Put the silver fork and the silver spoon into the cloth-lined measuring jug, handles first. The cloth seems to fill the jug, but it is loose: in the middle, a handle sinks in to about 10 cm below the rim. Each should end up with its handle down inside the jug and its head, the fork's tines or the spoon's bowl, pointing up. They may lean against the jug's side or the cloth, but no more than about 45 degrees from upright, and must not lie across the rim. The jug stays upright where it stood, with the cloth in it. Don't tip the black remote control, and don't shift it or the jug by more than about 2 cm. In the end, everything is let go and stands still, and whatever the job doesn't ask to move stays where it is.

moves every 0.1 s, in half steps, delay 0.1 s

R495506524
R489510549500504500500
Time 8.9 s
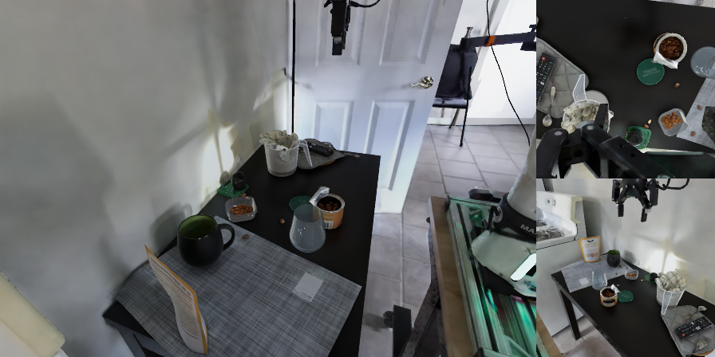C533 R540531425502600499469500405083e632458351

R477524592500506500493
R467532629501508503493
R456544650501510503490
R452554657499510502500
R446562655500510500491
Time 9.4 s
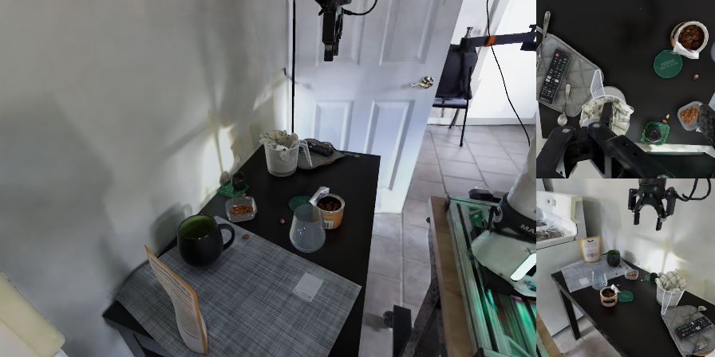C533 R539535437501600500465500406076e626458356

R443566652500508500500
R442572649502508501492
R443576647502508501500
R444582643502508501493
R445588640501510503500
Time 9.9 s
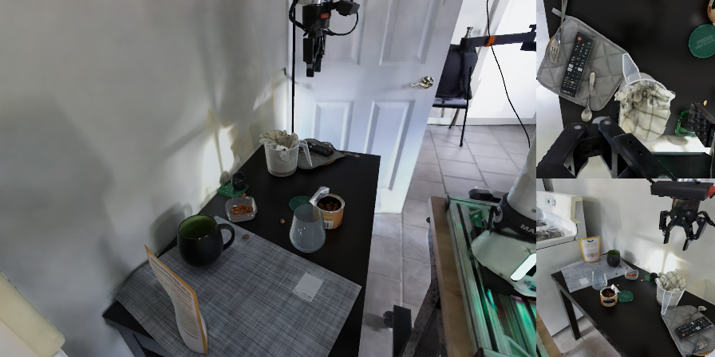C533 R531551464501600499457500410063e604464371

R445596635501510503493
R446600632501510503500
R447606625502508501500
R446612621504508501500
R446620612503508503500
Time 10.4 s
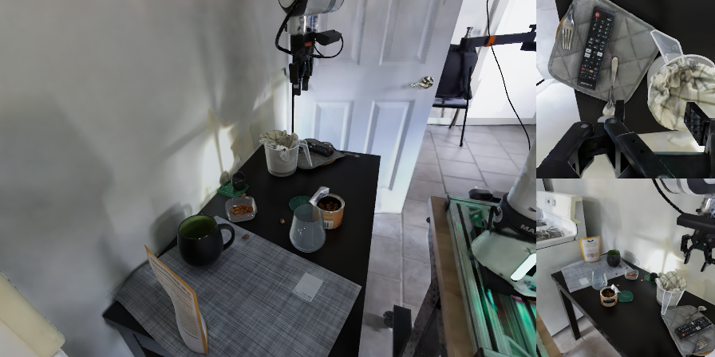C533 R525570484501600499450500413056e588477386

R447624604503510503500
R449630592502510505500
R452634584502512505500
R456620569502512505500
R461602556503512503500
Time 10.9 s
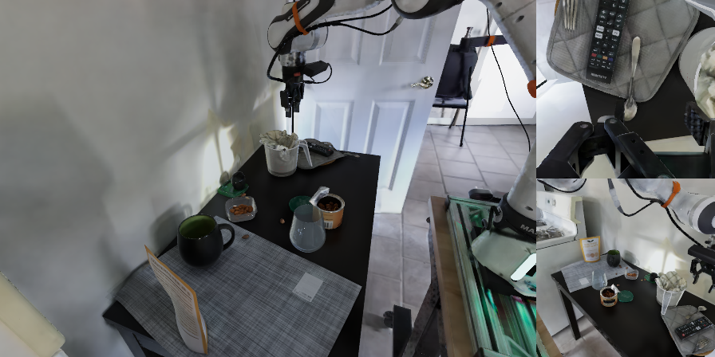C533 R519592497501600499446500416056e579493398

R467572541503510503500
R469548531504510506500
R473524524504508506500
R478512519502506505500
R483502517502506505500
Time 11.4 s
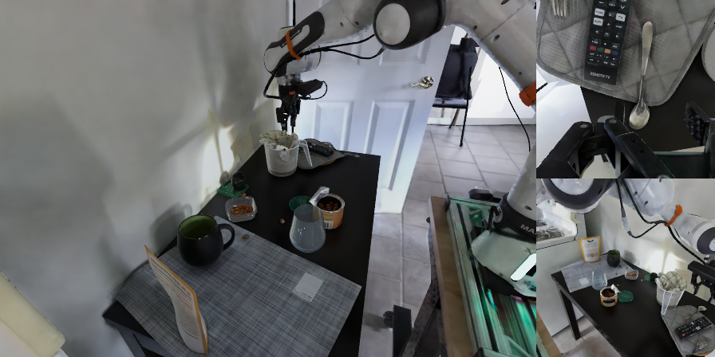C533 R516609503501600500442501418056e575506404

R483498515502506505500
R486496514502504505500
R487496512500504504500
R487496512500504504500
R487498512500504504500
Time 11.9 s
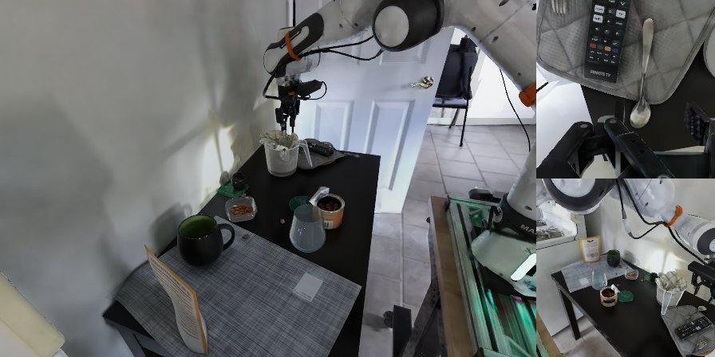C533 R516609503501600500442501419056e575507405

R490498509
R493500506
R497500503
hold
hold
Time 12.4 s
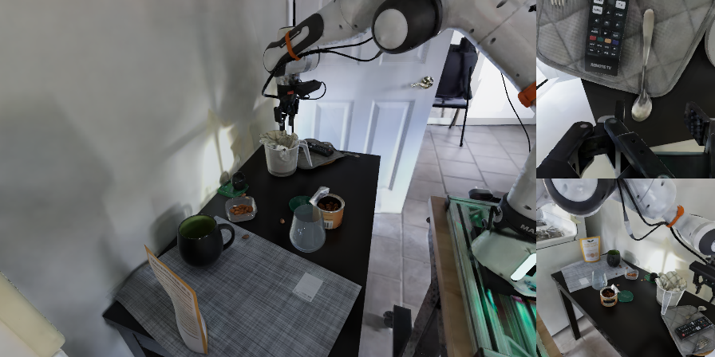C533 R514609505499600501441500420056e575508406

hold
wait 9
R492516505
R480532514501500503500
R466556526505500504500
R456578535506500507500
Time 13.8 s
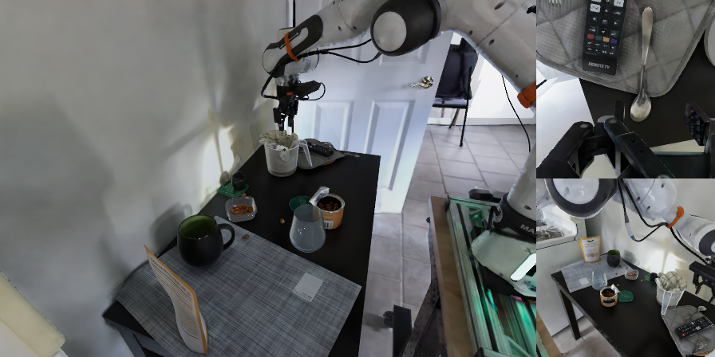C533 R513610505499600500441499420056e575510406

R460574536506500507500
R461580540508500507500
R465574540510500508500
R466568538510500508500
R470554533510500508500
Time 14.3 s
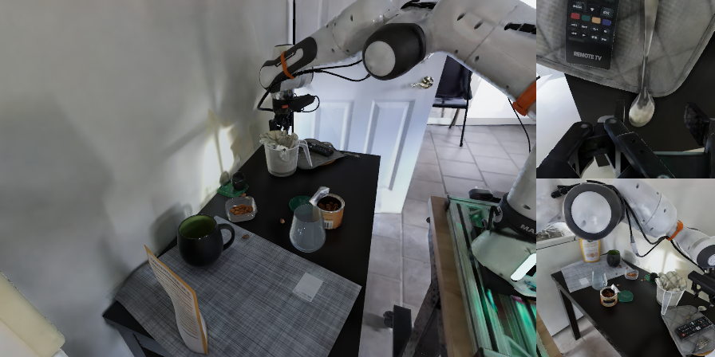C533 R509623507497600501441499419056e573522410

R474546528508500507500
R479538526508500507500
R482532525508500507500
R483528521508500507500
R486522520508500507500
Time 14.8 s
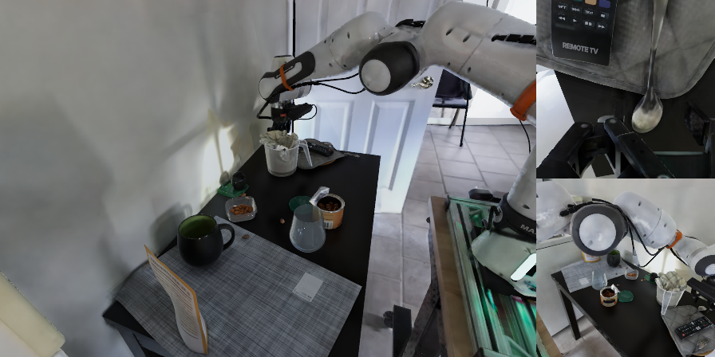C533 R506631509495600502441499419056e573530411

R486520518506500507500
R487520516507498505500
R487520516507498505500
R490520515507498505500
R490518515507498505500
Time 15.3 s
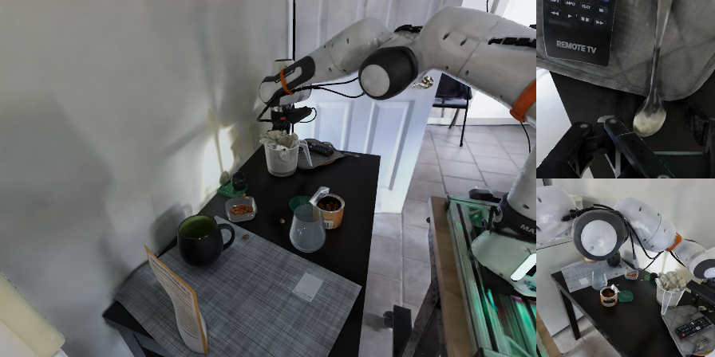C533 R506634510494600503441499419056e573532412

R490512515507498505460
R490508515507498505460
R490506515507498505460
R490506513505498504460
R492506514505498504465
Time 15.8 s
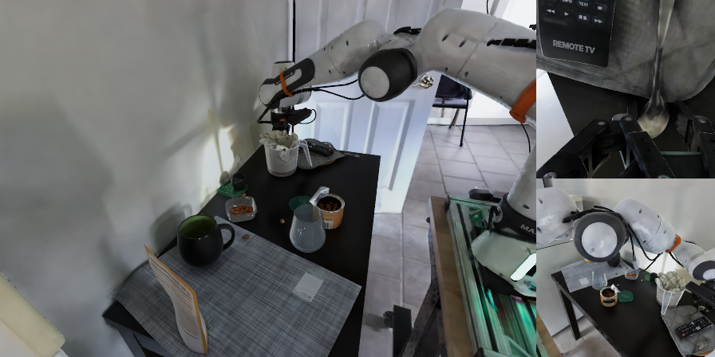C533 R505635510494600504441499419032e573533412

R494506510505498504470
R496506509503498503470
R499506504502498501470
R500504500
R501504498
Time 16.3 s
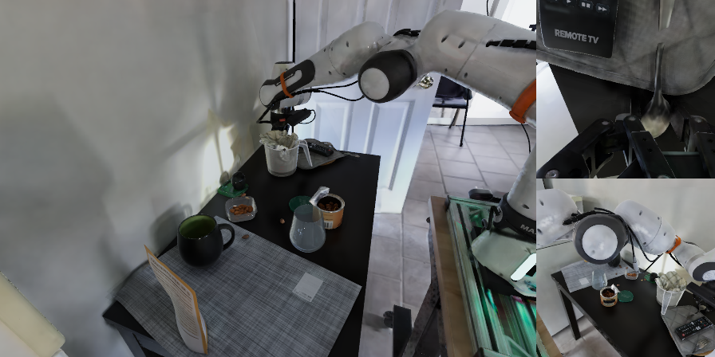C533 R504635512492599506441500419030e573534412

R503504499
R503504499
R503504499
R503504499
R503504499
R503504499
R503504499
R503504499
R503504499
R503504499
R503486499
R503466499
R497432492500496506490
R489396485500490511490
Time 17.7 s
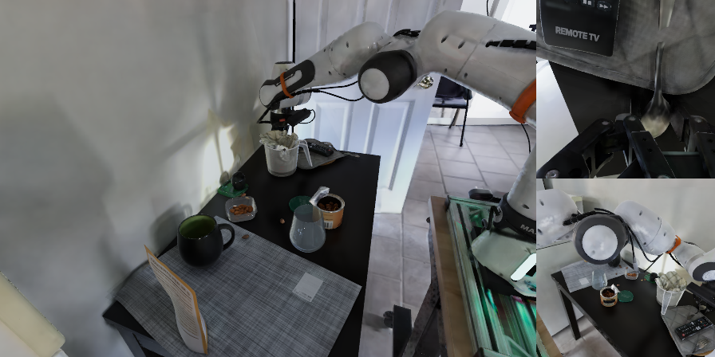C533 R504635512492599506442500419030e573534412

R482360469498482523490
R477338448495474530490
R478336429493470534490
R483344416492466536490
R487358407492464536490
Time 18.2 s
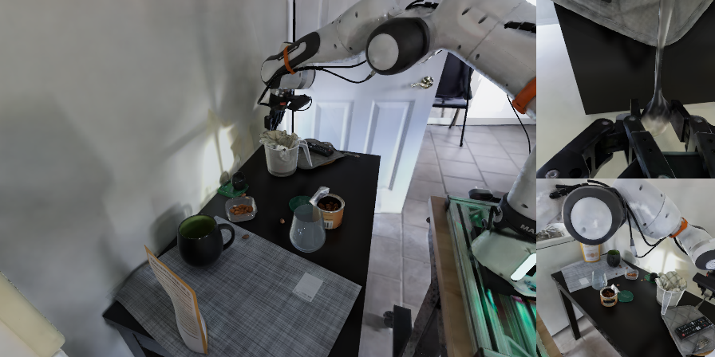C533 R497615512474596506454493412030e576518411

R489372401494464536490
R492384398494462536490
R495390397497462535490
R497398398497462535490
R499402399499462536490
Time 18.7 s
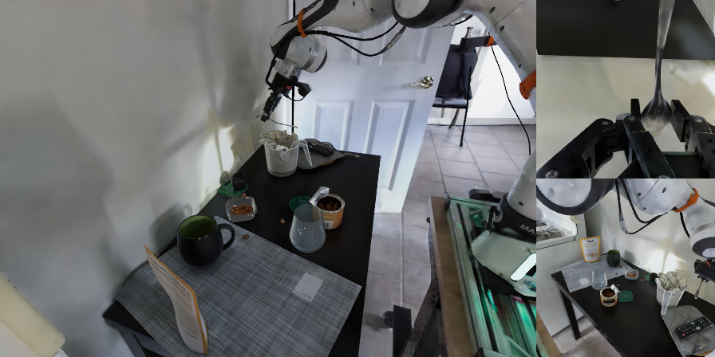C533 R492596501450587495478482404030e585501409

R500410397499462536490
R503414394499462536490
R504420390497460535490
R508424387497460535490
R508430387497460535490
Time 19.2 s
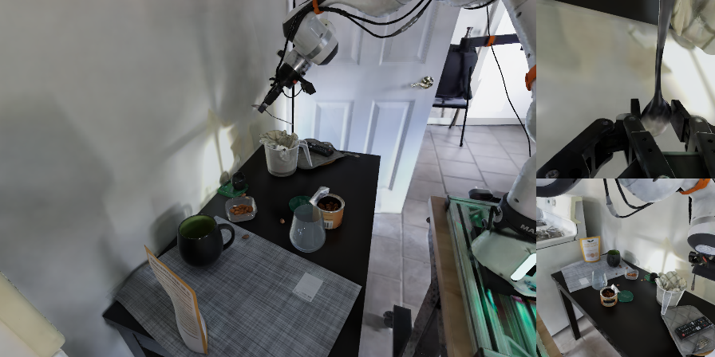C533 R489584491434573485501481402030e594493409

R509436388497458535490
R509442388499458536490
R511446390499458536490
R511452390499460536490
R511456390499460536490
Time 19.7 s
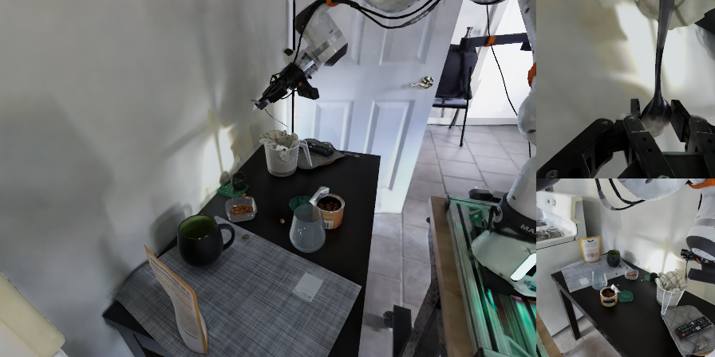C533 R488575477422553467530485406030e601490410

R510462392498458538490
R509470394498458538490
R508478409498464533490
R505484420497468529490
R505484433498474523490
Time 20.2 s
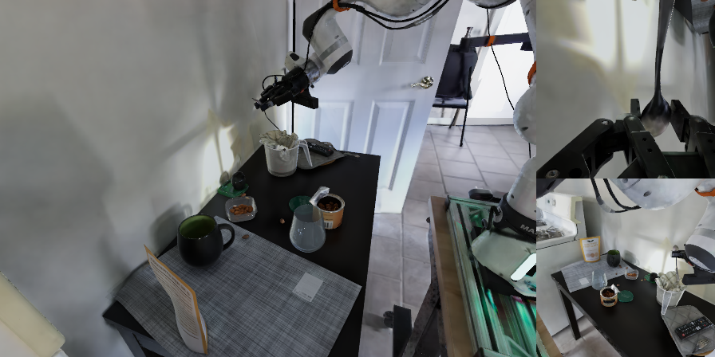C533 R489572463421536451551495414030e605491412

R505482444497478518490
R503478454497484512490
R502476462496488509490
R502476468496490505490
R503476471497490503490
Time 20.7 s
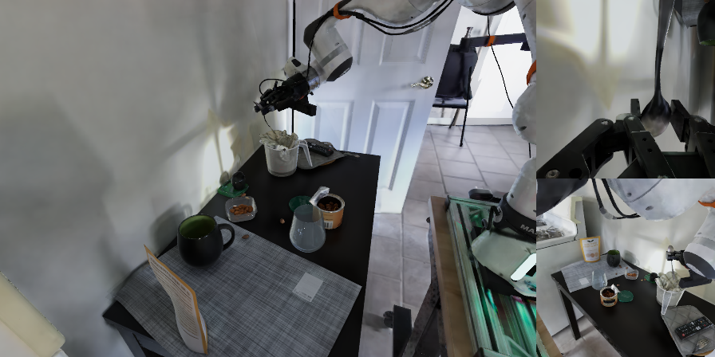C533 R490573459422530445558500418030e606494414

R505478472497490503490
R505478472497492503490
R504478474497492503490
R502482477497494501490
R504488484
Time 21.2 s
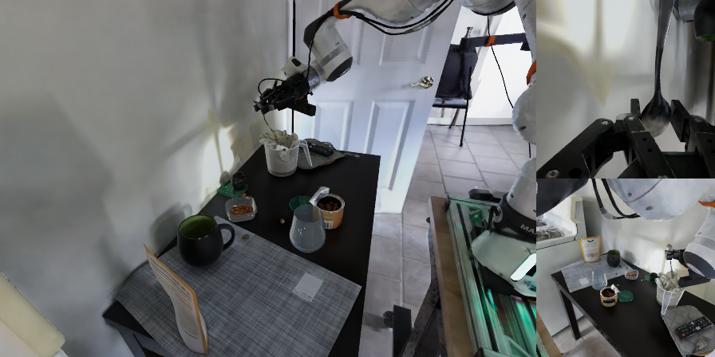C533 R490571457423527443560500420030e606494414

R504492491
R504494495
R506496496
R505498498
R506502496
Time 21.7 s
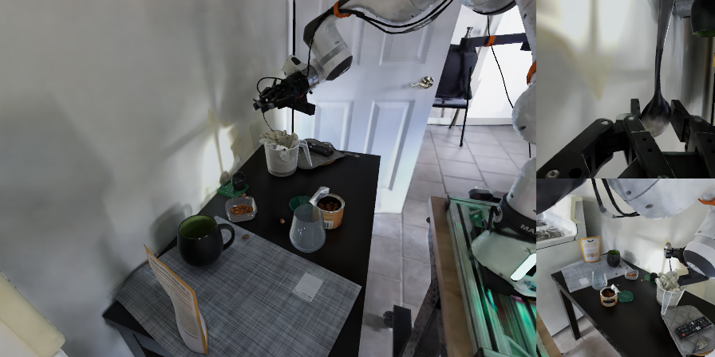C533 R489570456423526441561501421030e606493414

R504504495
R504506495
R503506497
R503504499
hold
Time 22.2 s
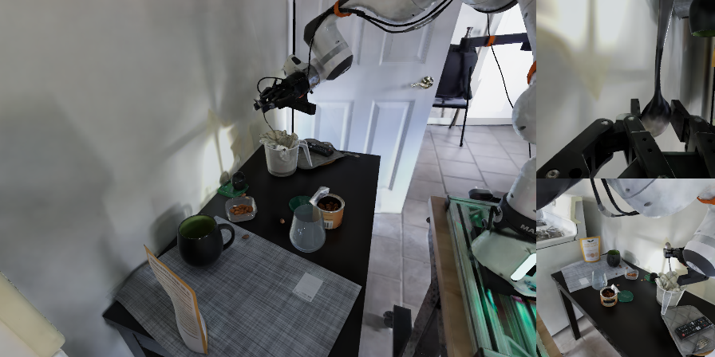C533 R490570455424527441561500421030e606493414

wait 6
R501528503
R505552504499500497490
R508580507
R507598509499500497490
R502602511
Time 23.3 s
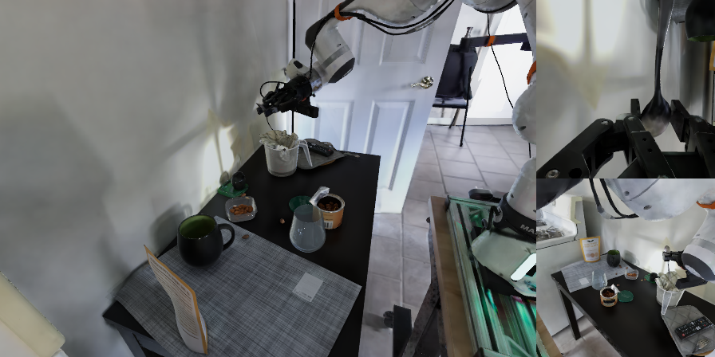C533 R492573455424528441561498420030e606493414

R496586509
R493574512501498503490
R490560515
R488554519
R486548518506498502490
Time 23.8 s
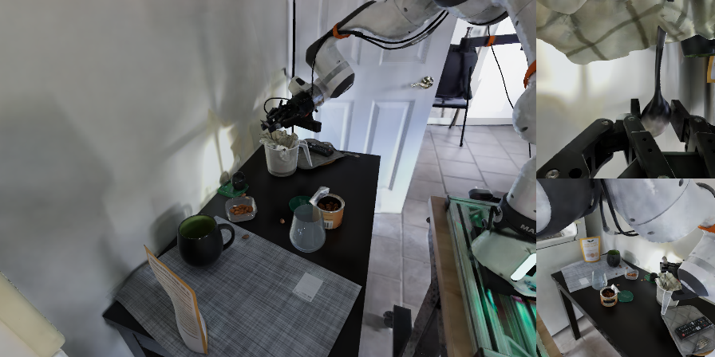C533 R495587454424528441560494420030e605499418

R485540518505498504490
R485538516505498504490
R485536516507498505490
R487538516507496505490
R487536516505496504490
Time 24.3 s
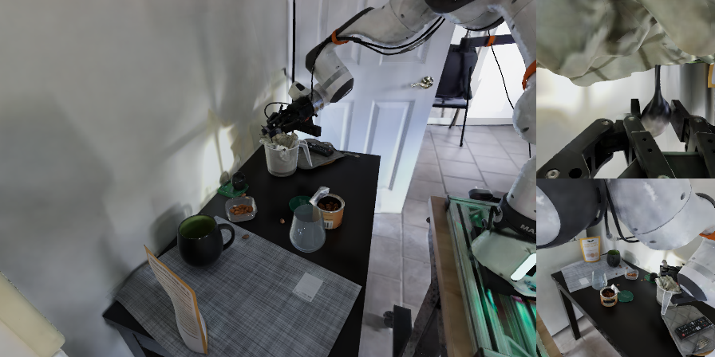C533 R495591455424528441559493420030e605502419

R485534516505496504490
R486532514505498504490
R486528514505498504517
R487524512505498504517
R486520514505498504517
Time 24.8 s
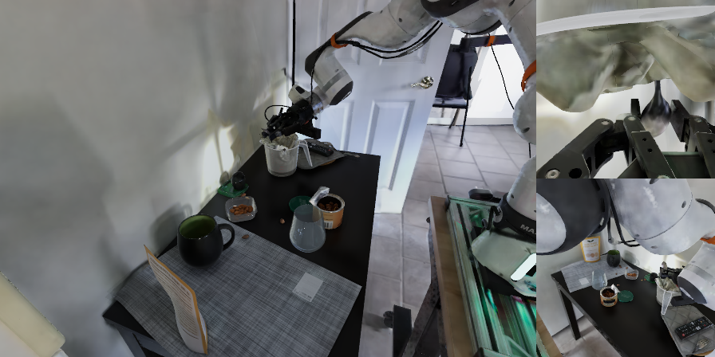C533 R495594455424528441560493420033e604503420

R486520514507498505511
R486520514505498504500
R487520512505498504500
R487520510505498504500
R491516507
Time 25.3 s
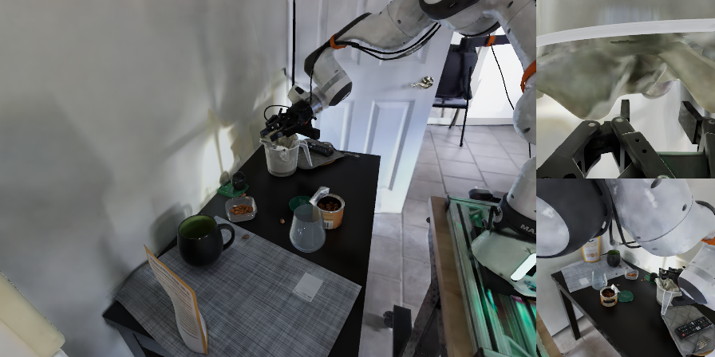C533 R494595456424528441560495420047e604505420

R495508507
R499502504
R501496503
R503494499
R501494496
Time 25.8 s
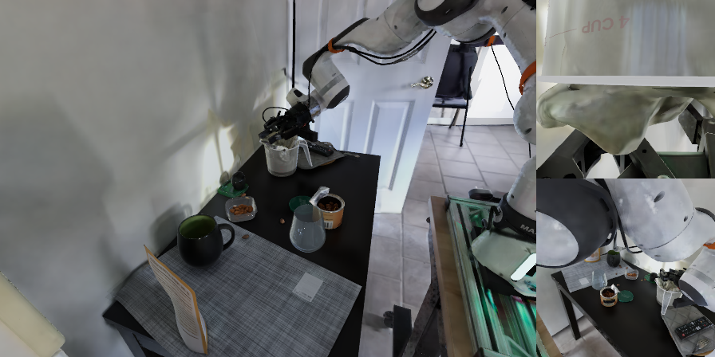C533 R493597457424528441560497420047e603508421

R502494494
R502496494
R502496494
R502496494
R502496494
R502496494
R504496495
R504496495
R504496495
R504496495
R503496497
R503498497
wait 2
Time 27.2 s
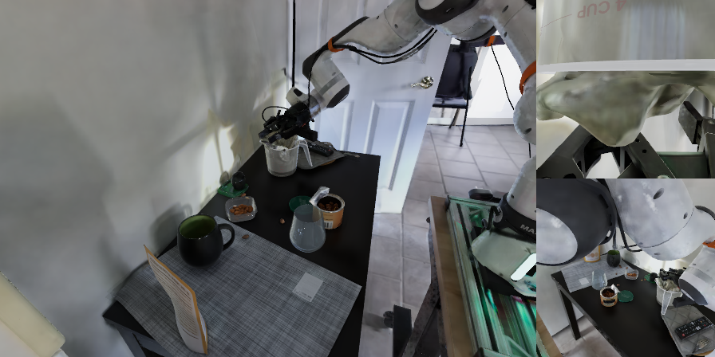C533 R493596457424528441561497421047e603507421

hold
R503500503
R507490509499506491500
R512478513500510485500
R523464524500518472500
R533452532502526462500
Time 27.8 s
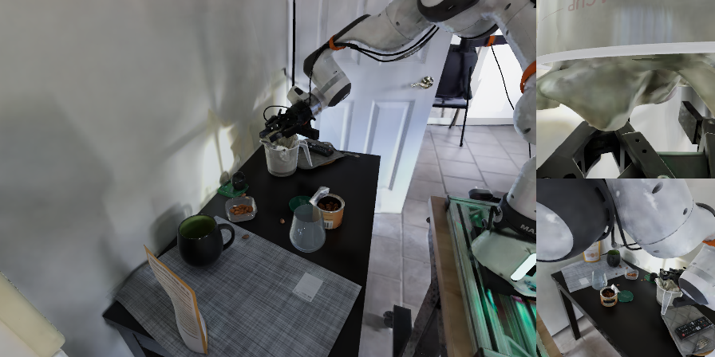C533 R494595458424530442559494419047e604504420

R542448536502530456500
R548446536502532451500
R554454538502532451500
R556464539501532449500
R556474543501532449500
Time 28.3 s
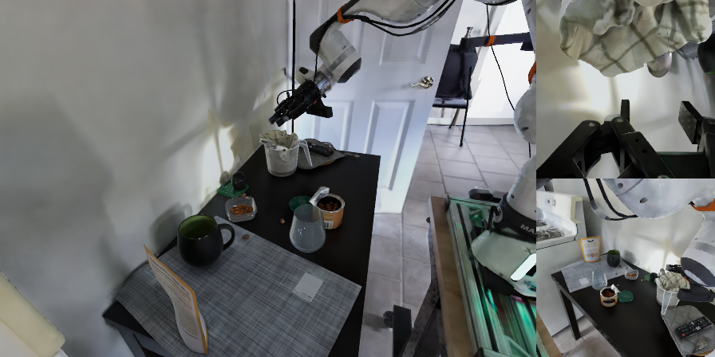C533 R502586466425549455541482411047e606489411

R555482545501534449500
R556488550502534451500
R555492552502534451500
R555496556501532453500
R557500559501532453500
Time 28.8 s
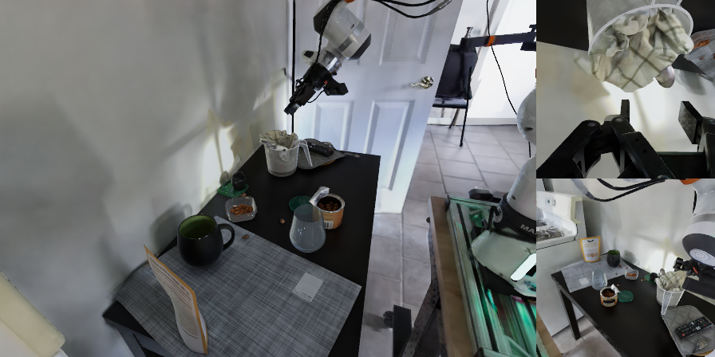C533 R514581475436571469516473405047e606480402

R555506562501534453495
R554510566503534454495
R548516568503534454500
R545520571502532456500
R544526575502532456500
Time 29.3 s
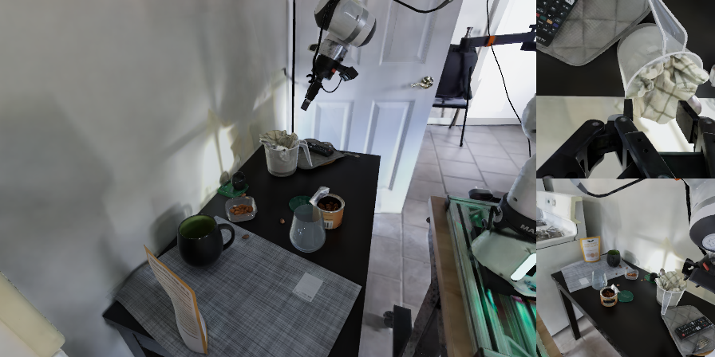C533 R529582485455587480489472405042e604477399

R540532578502532456500
R538544579502532456500
R536554578500532455500
R535564576499532454500
R534568573499530454500
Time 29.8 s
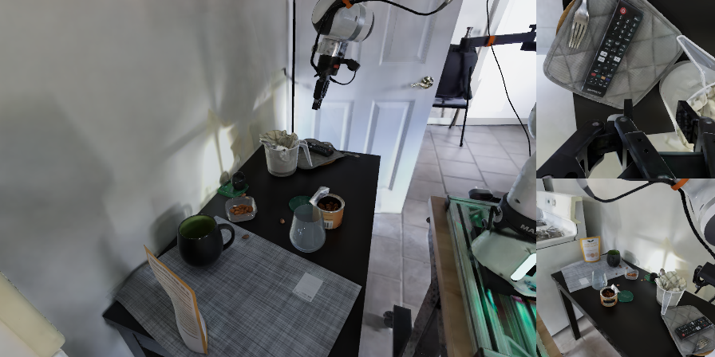C533 R542586496478597488463481409042e600480400

R532574573499530452500
R528578571499530452500
R518574563500526457500
R509570555499522463500
R499558547500516472500
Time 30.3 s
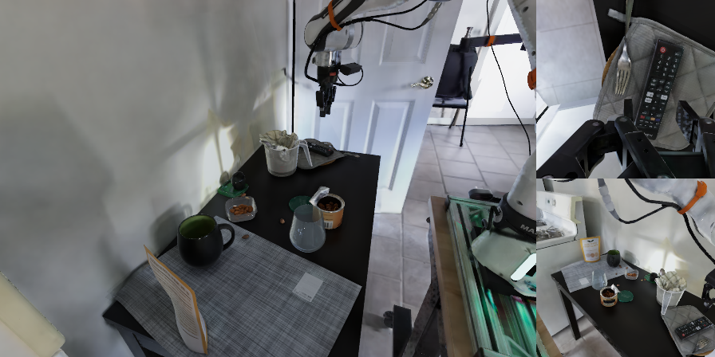C533 R552597504502599489444492418042e594490406

R494546538501512477500
R488534530500508483500
R484526524501506487500
R480520518501504492500
R480516514501502492500
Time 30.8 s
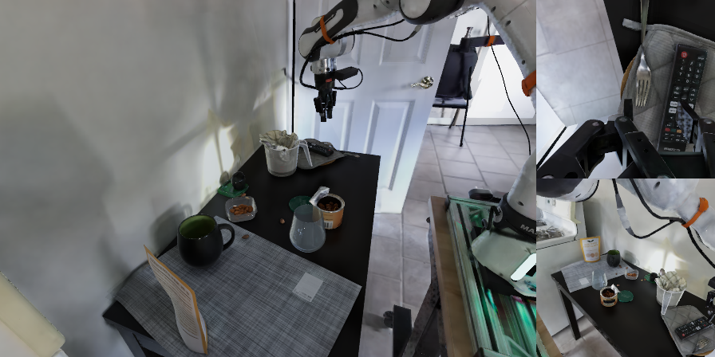C533 R554602509511599488437498422042e590498410

R480516512500500494500
R481516510500500494500
R481516510
R481514510
R482508512
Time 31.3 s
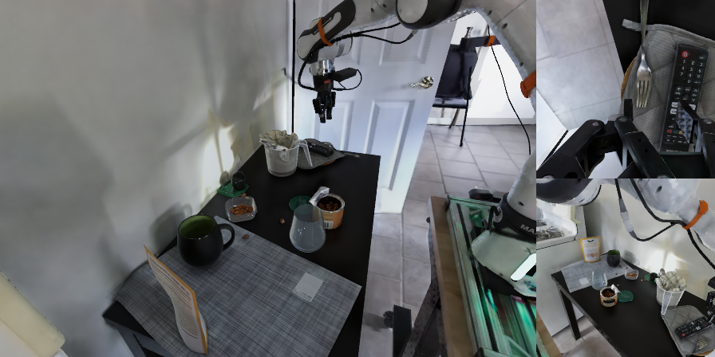C533 R554604508513598487437498423042e589500411

R488498515
R493490512
R499488508
R501490503
R503496499
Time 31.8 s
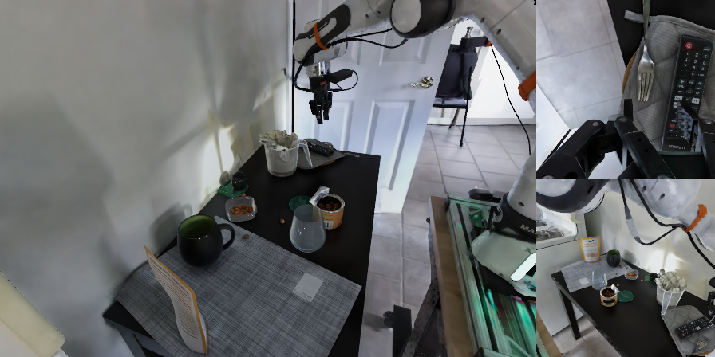C533 R552605511515598489437501422042e587503412

R502500494
R502500494
R502500494
R502500494
R500500494
R500500494
R498500493
R498500493
R500500496
R500498496
R501496498
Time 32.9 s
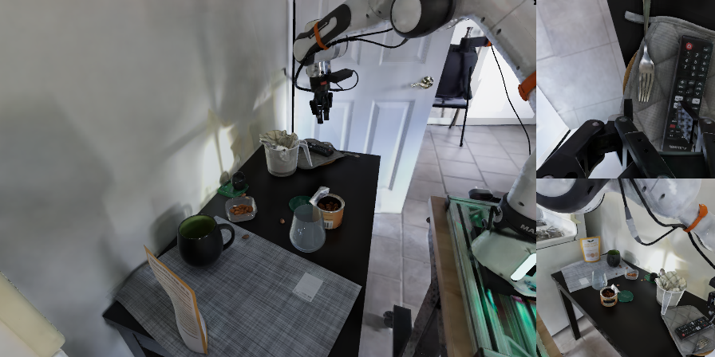C533 R552605510514598488437500422042e588503412

R501496498
R500496500
hold
hold
hold
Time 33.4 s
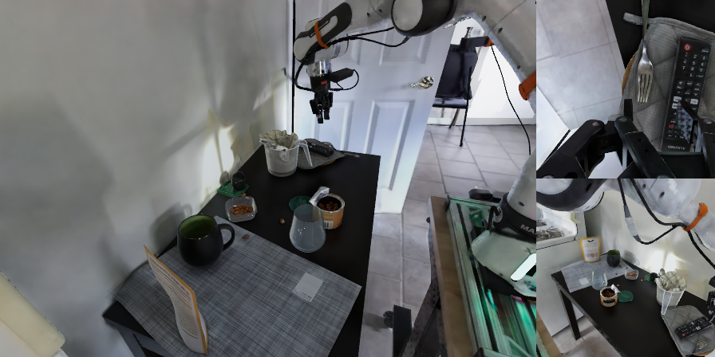C533 R552604510514598488437500423042e588503412

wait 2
R508524495
R518544486
R523570479
R524580477
R521576480
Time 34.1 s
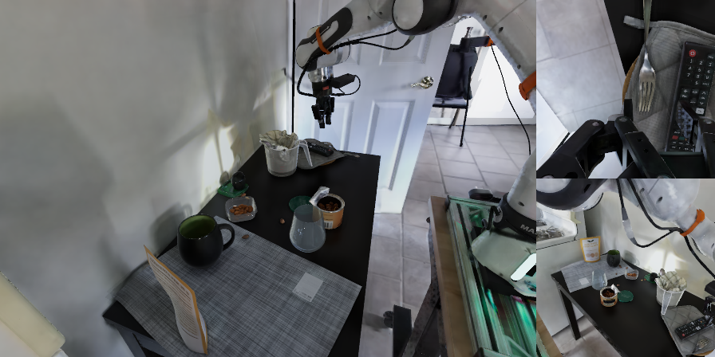C533 R554611508514598488436500423042e588502412

R516560487
R509550493
R504544500
R503540503
R502538507
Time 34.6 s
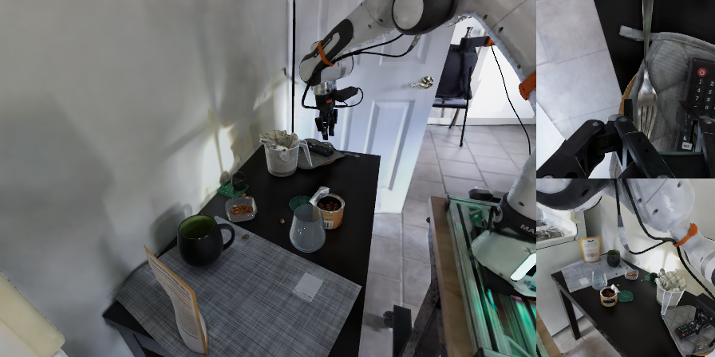C533 R557620504514598488437500423042e588502412

R500534511
R497532512
R497532512
R497532512
R497528512
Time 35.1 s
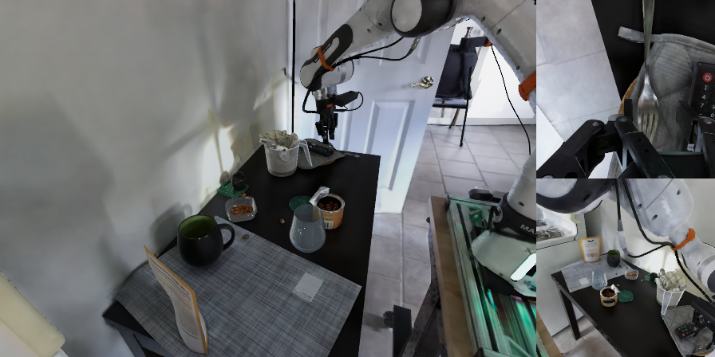C533 R558624504514598488437500423042e587503412

R497526514
R497524514
R497520514
R497518514
R497516514501500503460
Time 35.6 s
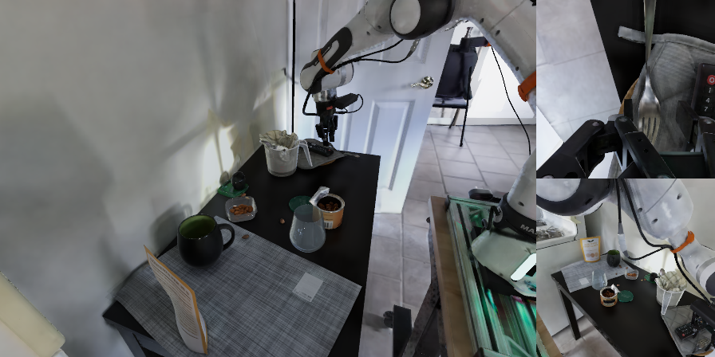C533 R558626503515598488437500423042e587504413

R497516514501500503460
R497516514501500503461
R495514513501498503470
R496510511502498501479
R496508511502500501479
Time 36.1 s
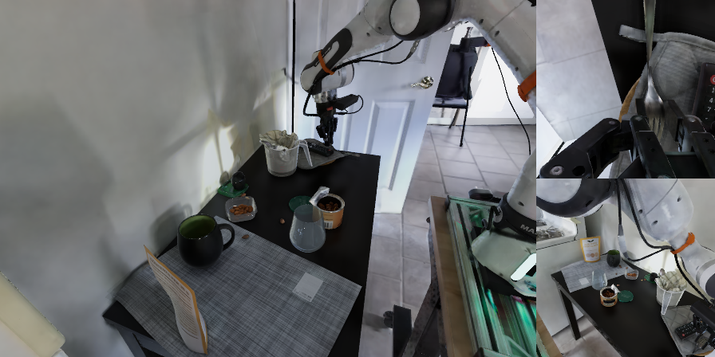C533 R558627504514598488437499422021e587505413

R496508509500500500479
R495508507
R496508505
R497508501
R498508499
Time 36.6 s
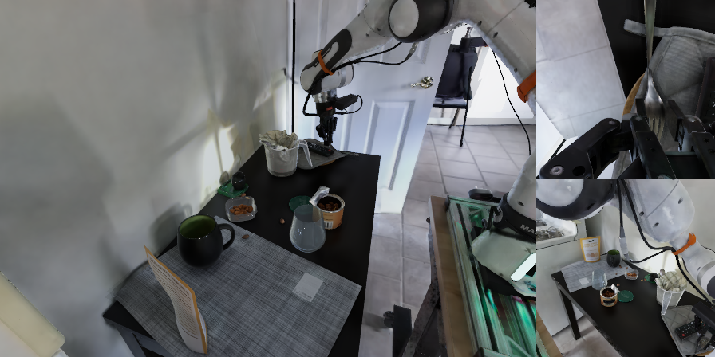C533 R558627506513599489437500422021e587506414

R499506497
R500506496
R500506496
R500506496
R500506496
R500506496
R500506496
R500506496
R498486495
R496466494
R488430491504500506490
R484394487508500512490
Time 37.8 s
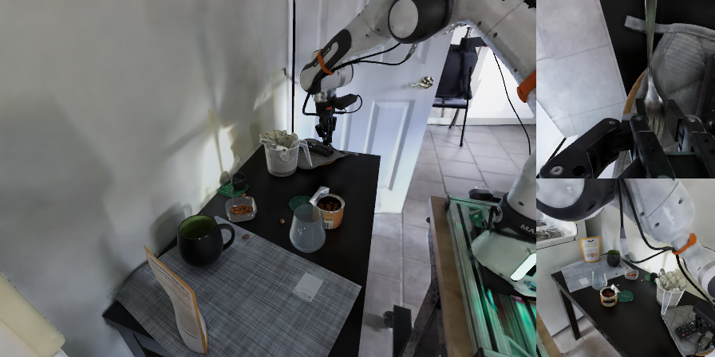C533 R557627506513599489437500422021e587506414

R470354478515498521490
R463326462520498527490
R452318441524498533490
R446320423524498537490
R439334410527498541490
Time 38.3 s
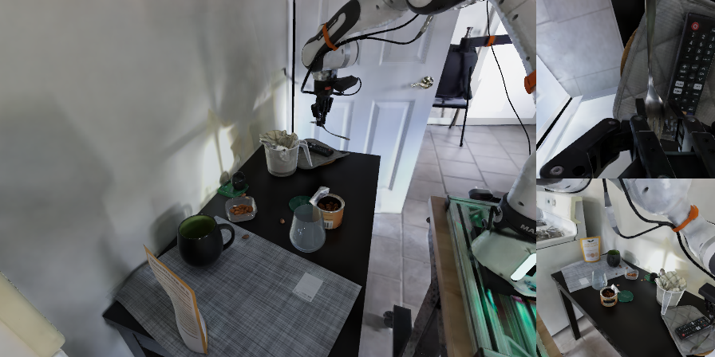C533 R549608511500600501437501422021e591494408

R433348403527496541490
R426368398529496541490
R420382396530496539490
R417400394532496540490
R414412396532496540490
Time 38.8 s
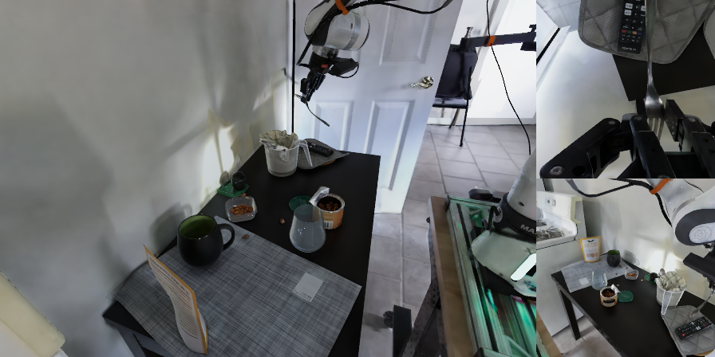C533 R531581504472593521438499422021e598475392

R414428396532496538490
R413440399532496538490
R427456411528496532490
R449472427523496524490
R469476447519496516490
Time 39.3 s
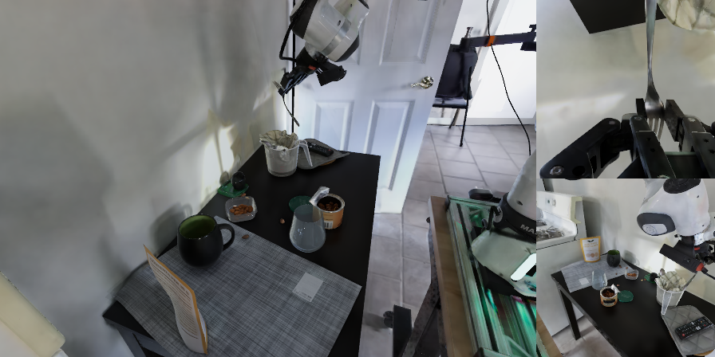C533 R508568490445573540438497421021e600469384

R475482460518494514490
R473482470515494510490
R466486478515494510490
R462488483513496510490
R452492481516496513490
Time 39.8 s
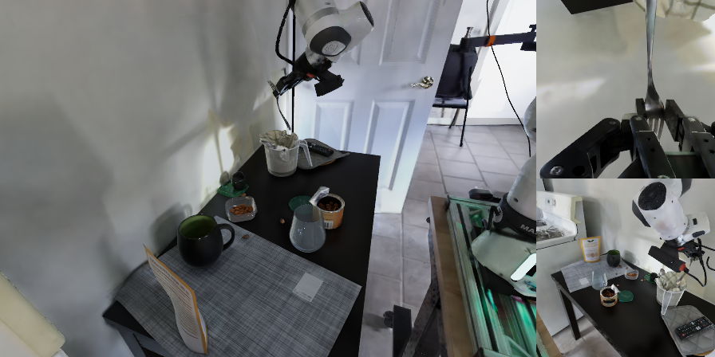C533 R504567482438564545439497421021e600469384

R458490488515496510490
R456488487515494510490
R458486488515494510490
R465484491513494510490
R473484492512494507490
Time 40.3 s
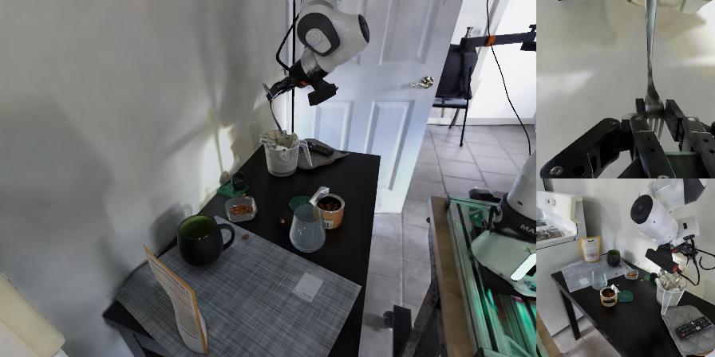C533 R498568479435558549439498421021e597471384

R481482495509494504490
R486480497507496503490
R488480497507496503490
R490480498505496504490
R490480498505496504490
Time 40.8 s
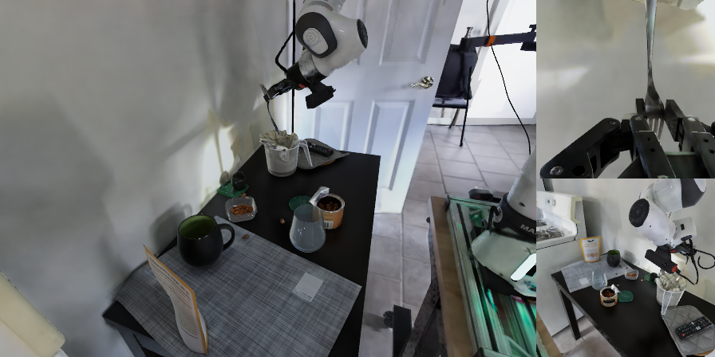C533 R497568479434556550439499421021e595471383

R490480498505496504490
R493482497506496502490
R497486497
R500488494
R502490494
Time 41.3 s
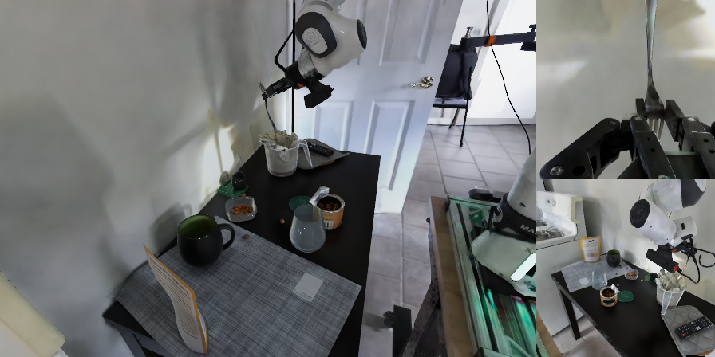C533 R495567479432554550440500420021e595471383

R504492495
R506496496
R506500496
R507504494
R505506493
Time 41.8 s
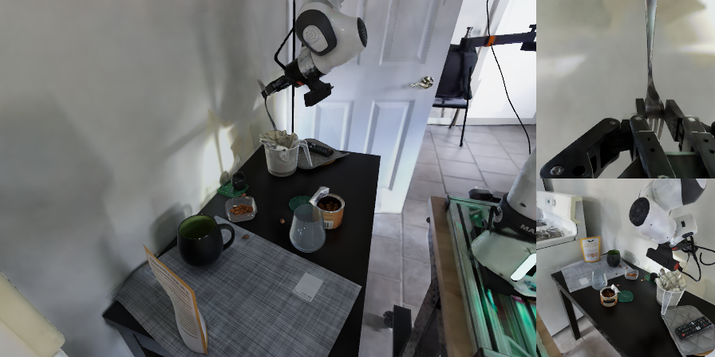C533 R495565479432553550441500420021e595470382

R504504495
R501502496
hold
hold
hold
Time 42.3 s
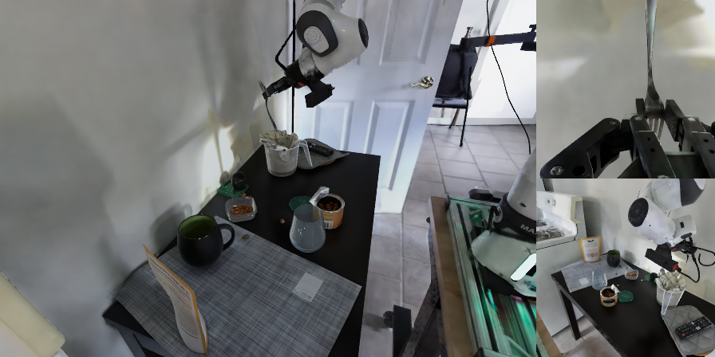C533 R496566478432554550441500419021e596470382

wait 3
R503528497498500499490
R505554493
R508582490496502500490
R508600490496502500490
R507604494494502500490e455528510
R503588499e453526505
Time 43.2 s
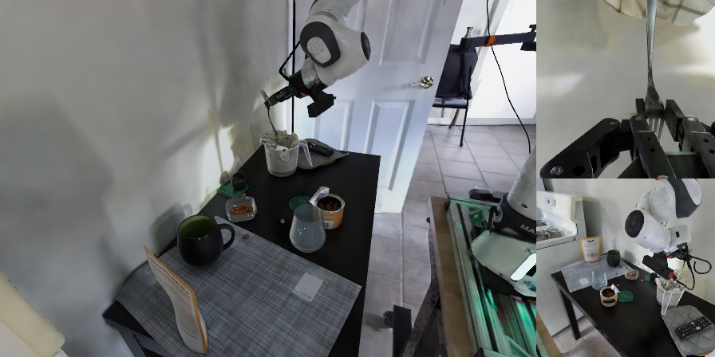C533 R497575476432554549441499419021e594471382

R500574500
R494560498495504502490
R496552500495506502490
R499548504495506502490
R498540506e465520497
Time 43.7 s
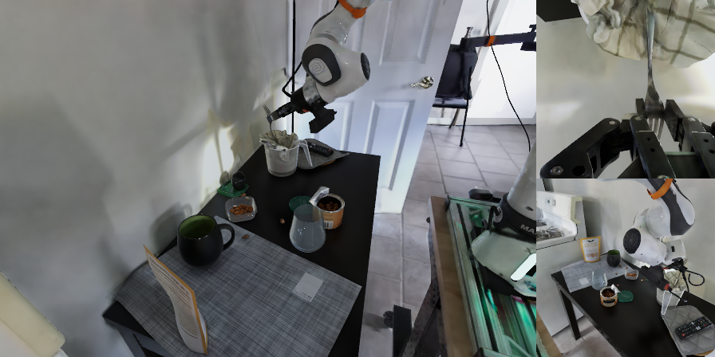C533 R499586475432554548441498419021e589474382

R497536507e464518492
R496534505
R493536502
R495536502496502500490
R496534505496504500490
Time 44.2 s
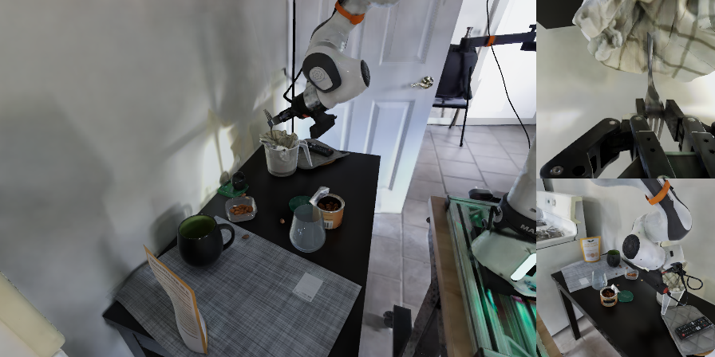C533 R499589475432554549441499419021e586475381

R498532506496504500490e469518497
R496526505496504500521e471516493
R492522503496504500521
R491520501494502500521
R492518503496502500514
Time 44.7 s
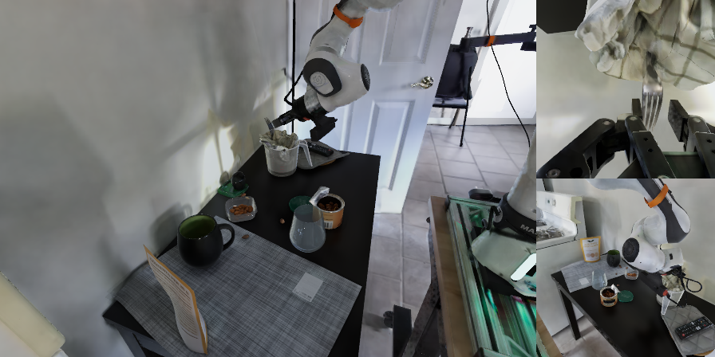C533 R499592475432554549441498419032e583476380

R496518505496502500505
R495518507
R494514504
R492508505
R492502505
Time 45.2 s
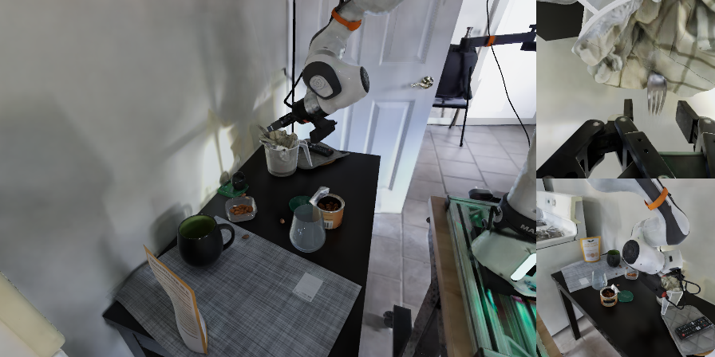C533 R500594475432555548440496420042e582477380

R494498504
R499496504
hold
hold
R504500500
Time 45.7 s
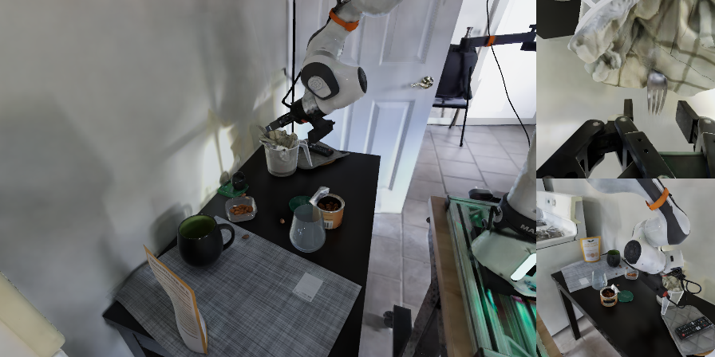C533 R498594476432555548440496420042e581478381

R504500500
R503500499
R503500499
R503500499
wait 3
R507484494496500494500
R513470490493500491500
R523436479493500491500
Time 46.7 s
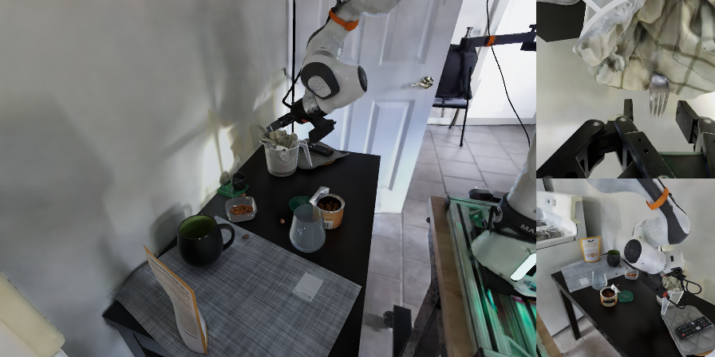C533 R499595476433556548440497420042e581478381

R536404469
R537396467
R540402464
R535426464
R528450466
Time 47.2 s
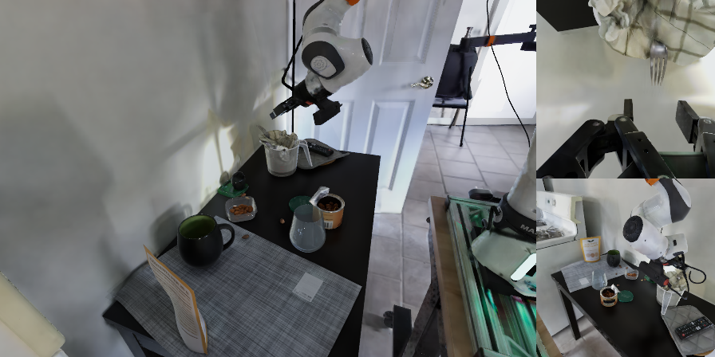C533 R503581474436560548439498421042e588471376

R521470469
R515484474
R511492477
R510496480
R510496480
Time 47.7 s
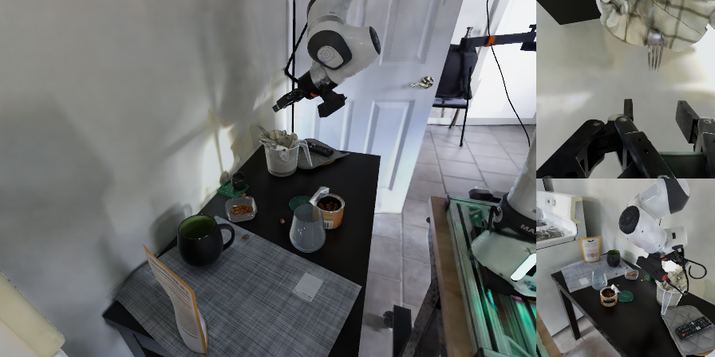C533 R505576473436560548439498421042e593468374

R509496482
R508494484
R504494489
R500494494
R499498497
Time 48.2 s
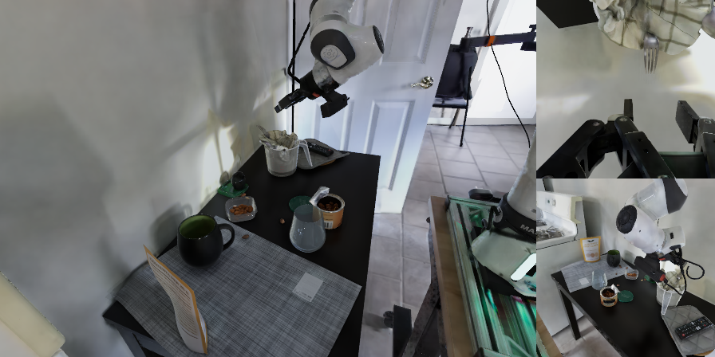C533 R507575470436561547439497420042e595467373

hold
R495502502
R495502502
R495502502
R497502503
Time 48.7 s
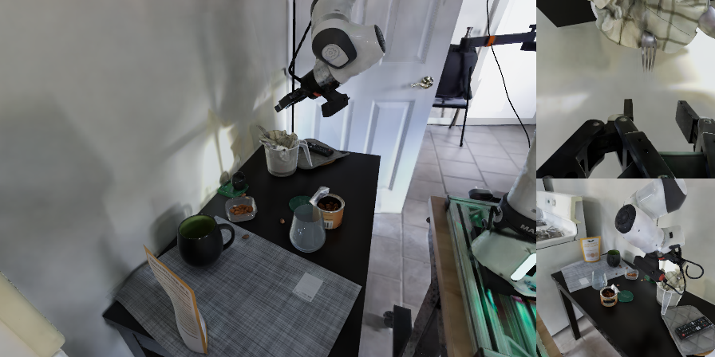C533 R507575470435560546440497420042e595467373

R499504504
R499504504
R499504504
R499504502
R499504502
R499504502
R499504502
R499504502
R499502504
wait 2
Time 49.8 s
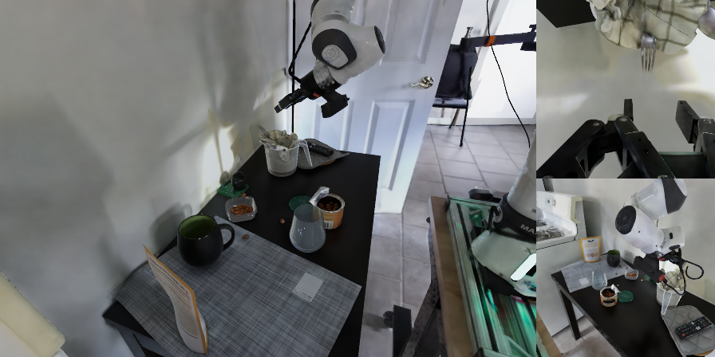C533 R506575470435560546440496420042e595467373

R499498504
R499498504
R499498504
R499498504
R499498504
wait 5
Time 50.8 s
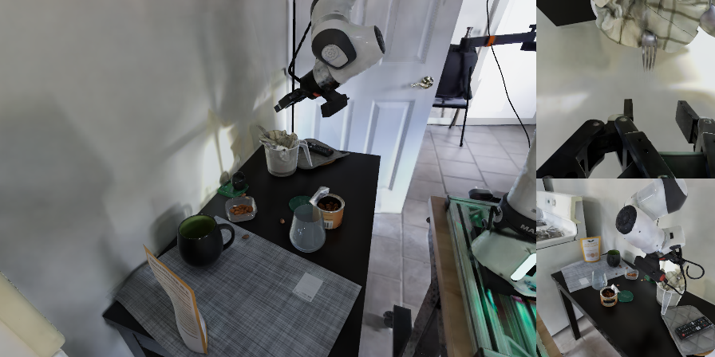C533 R506575470435560546440497420042e595467373

hold
hold
hold
hold
hold
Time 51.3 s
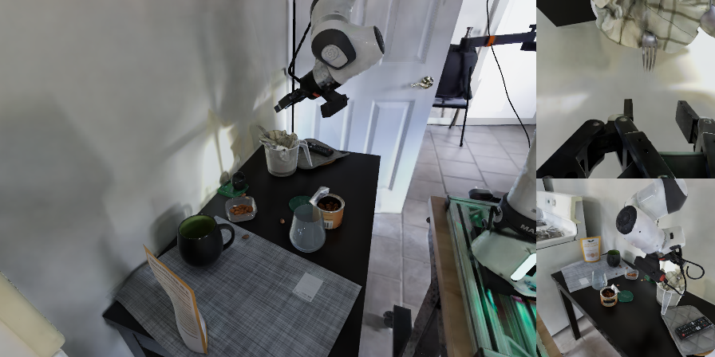C533 R506575470435560546440497420042e595467373

done
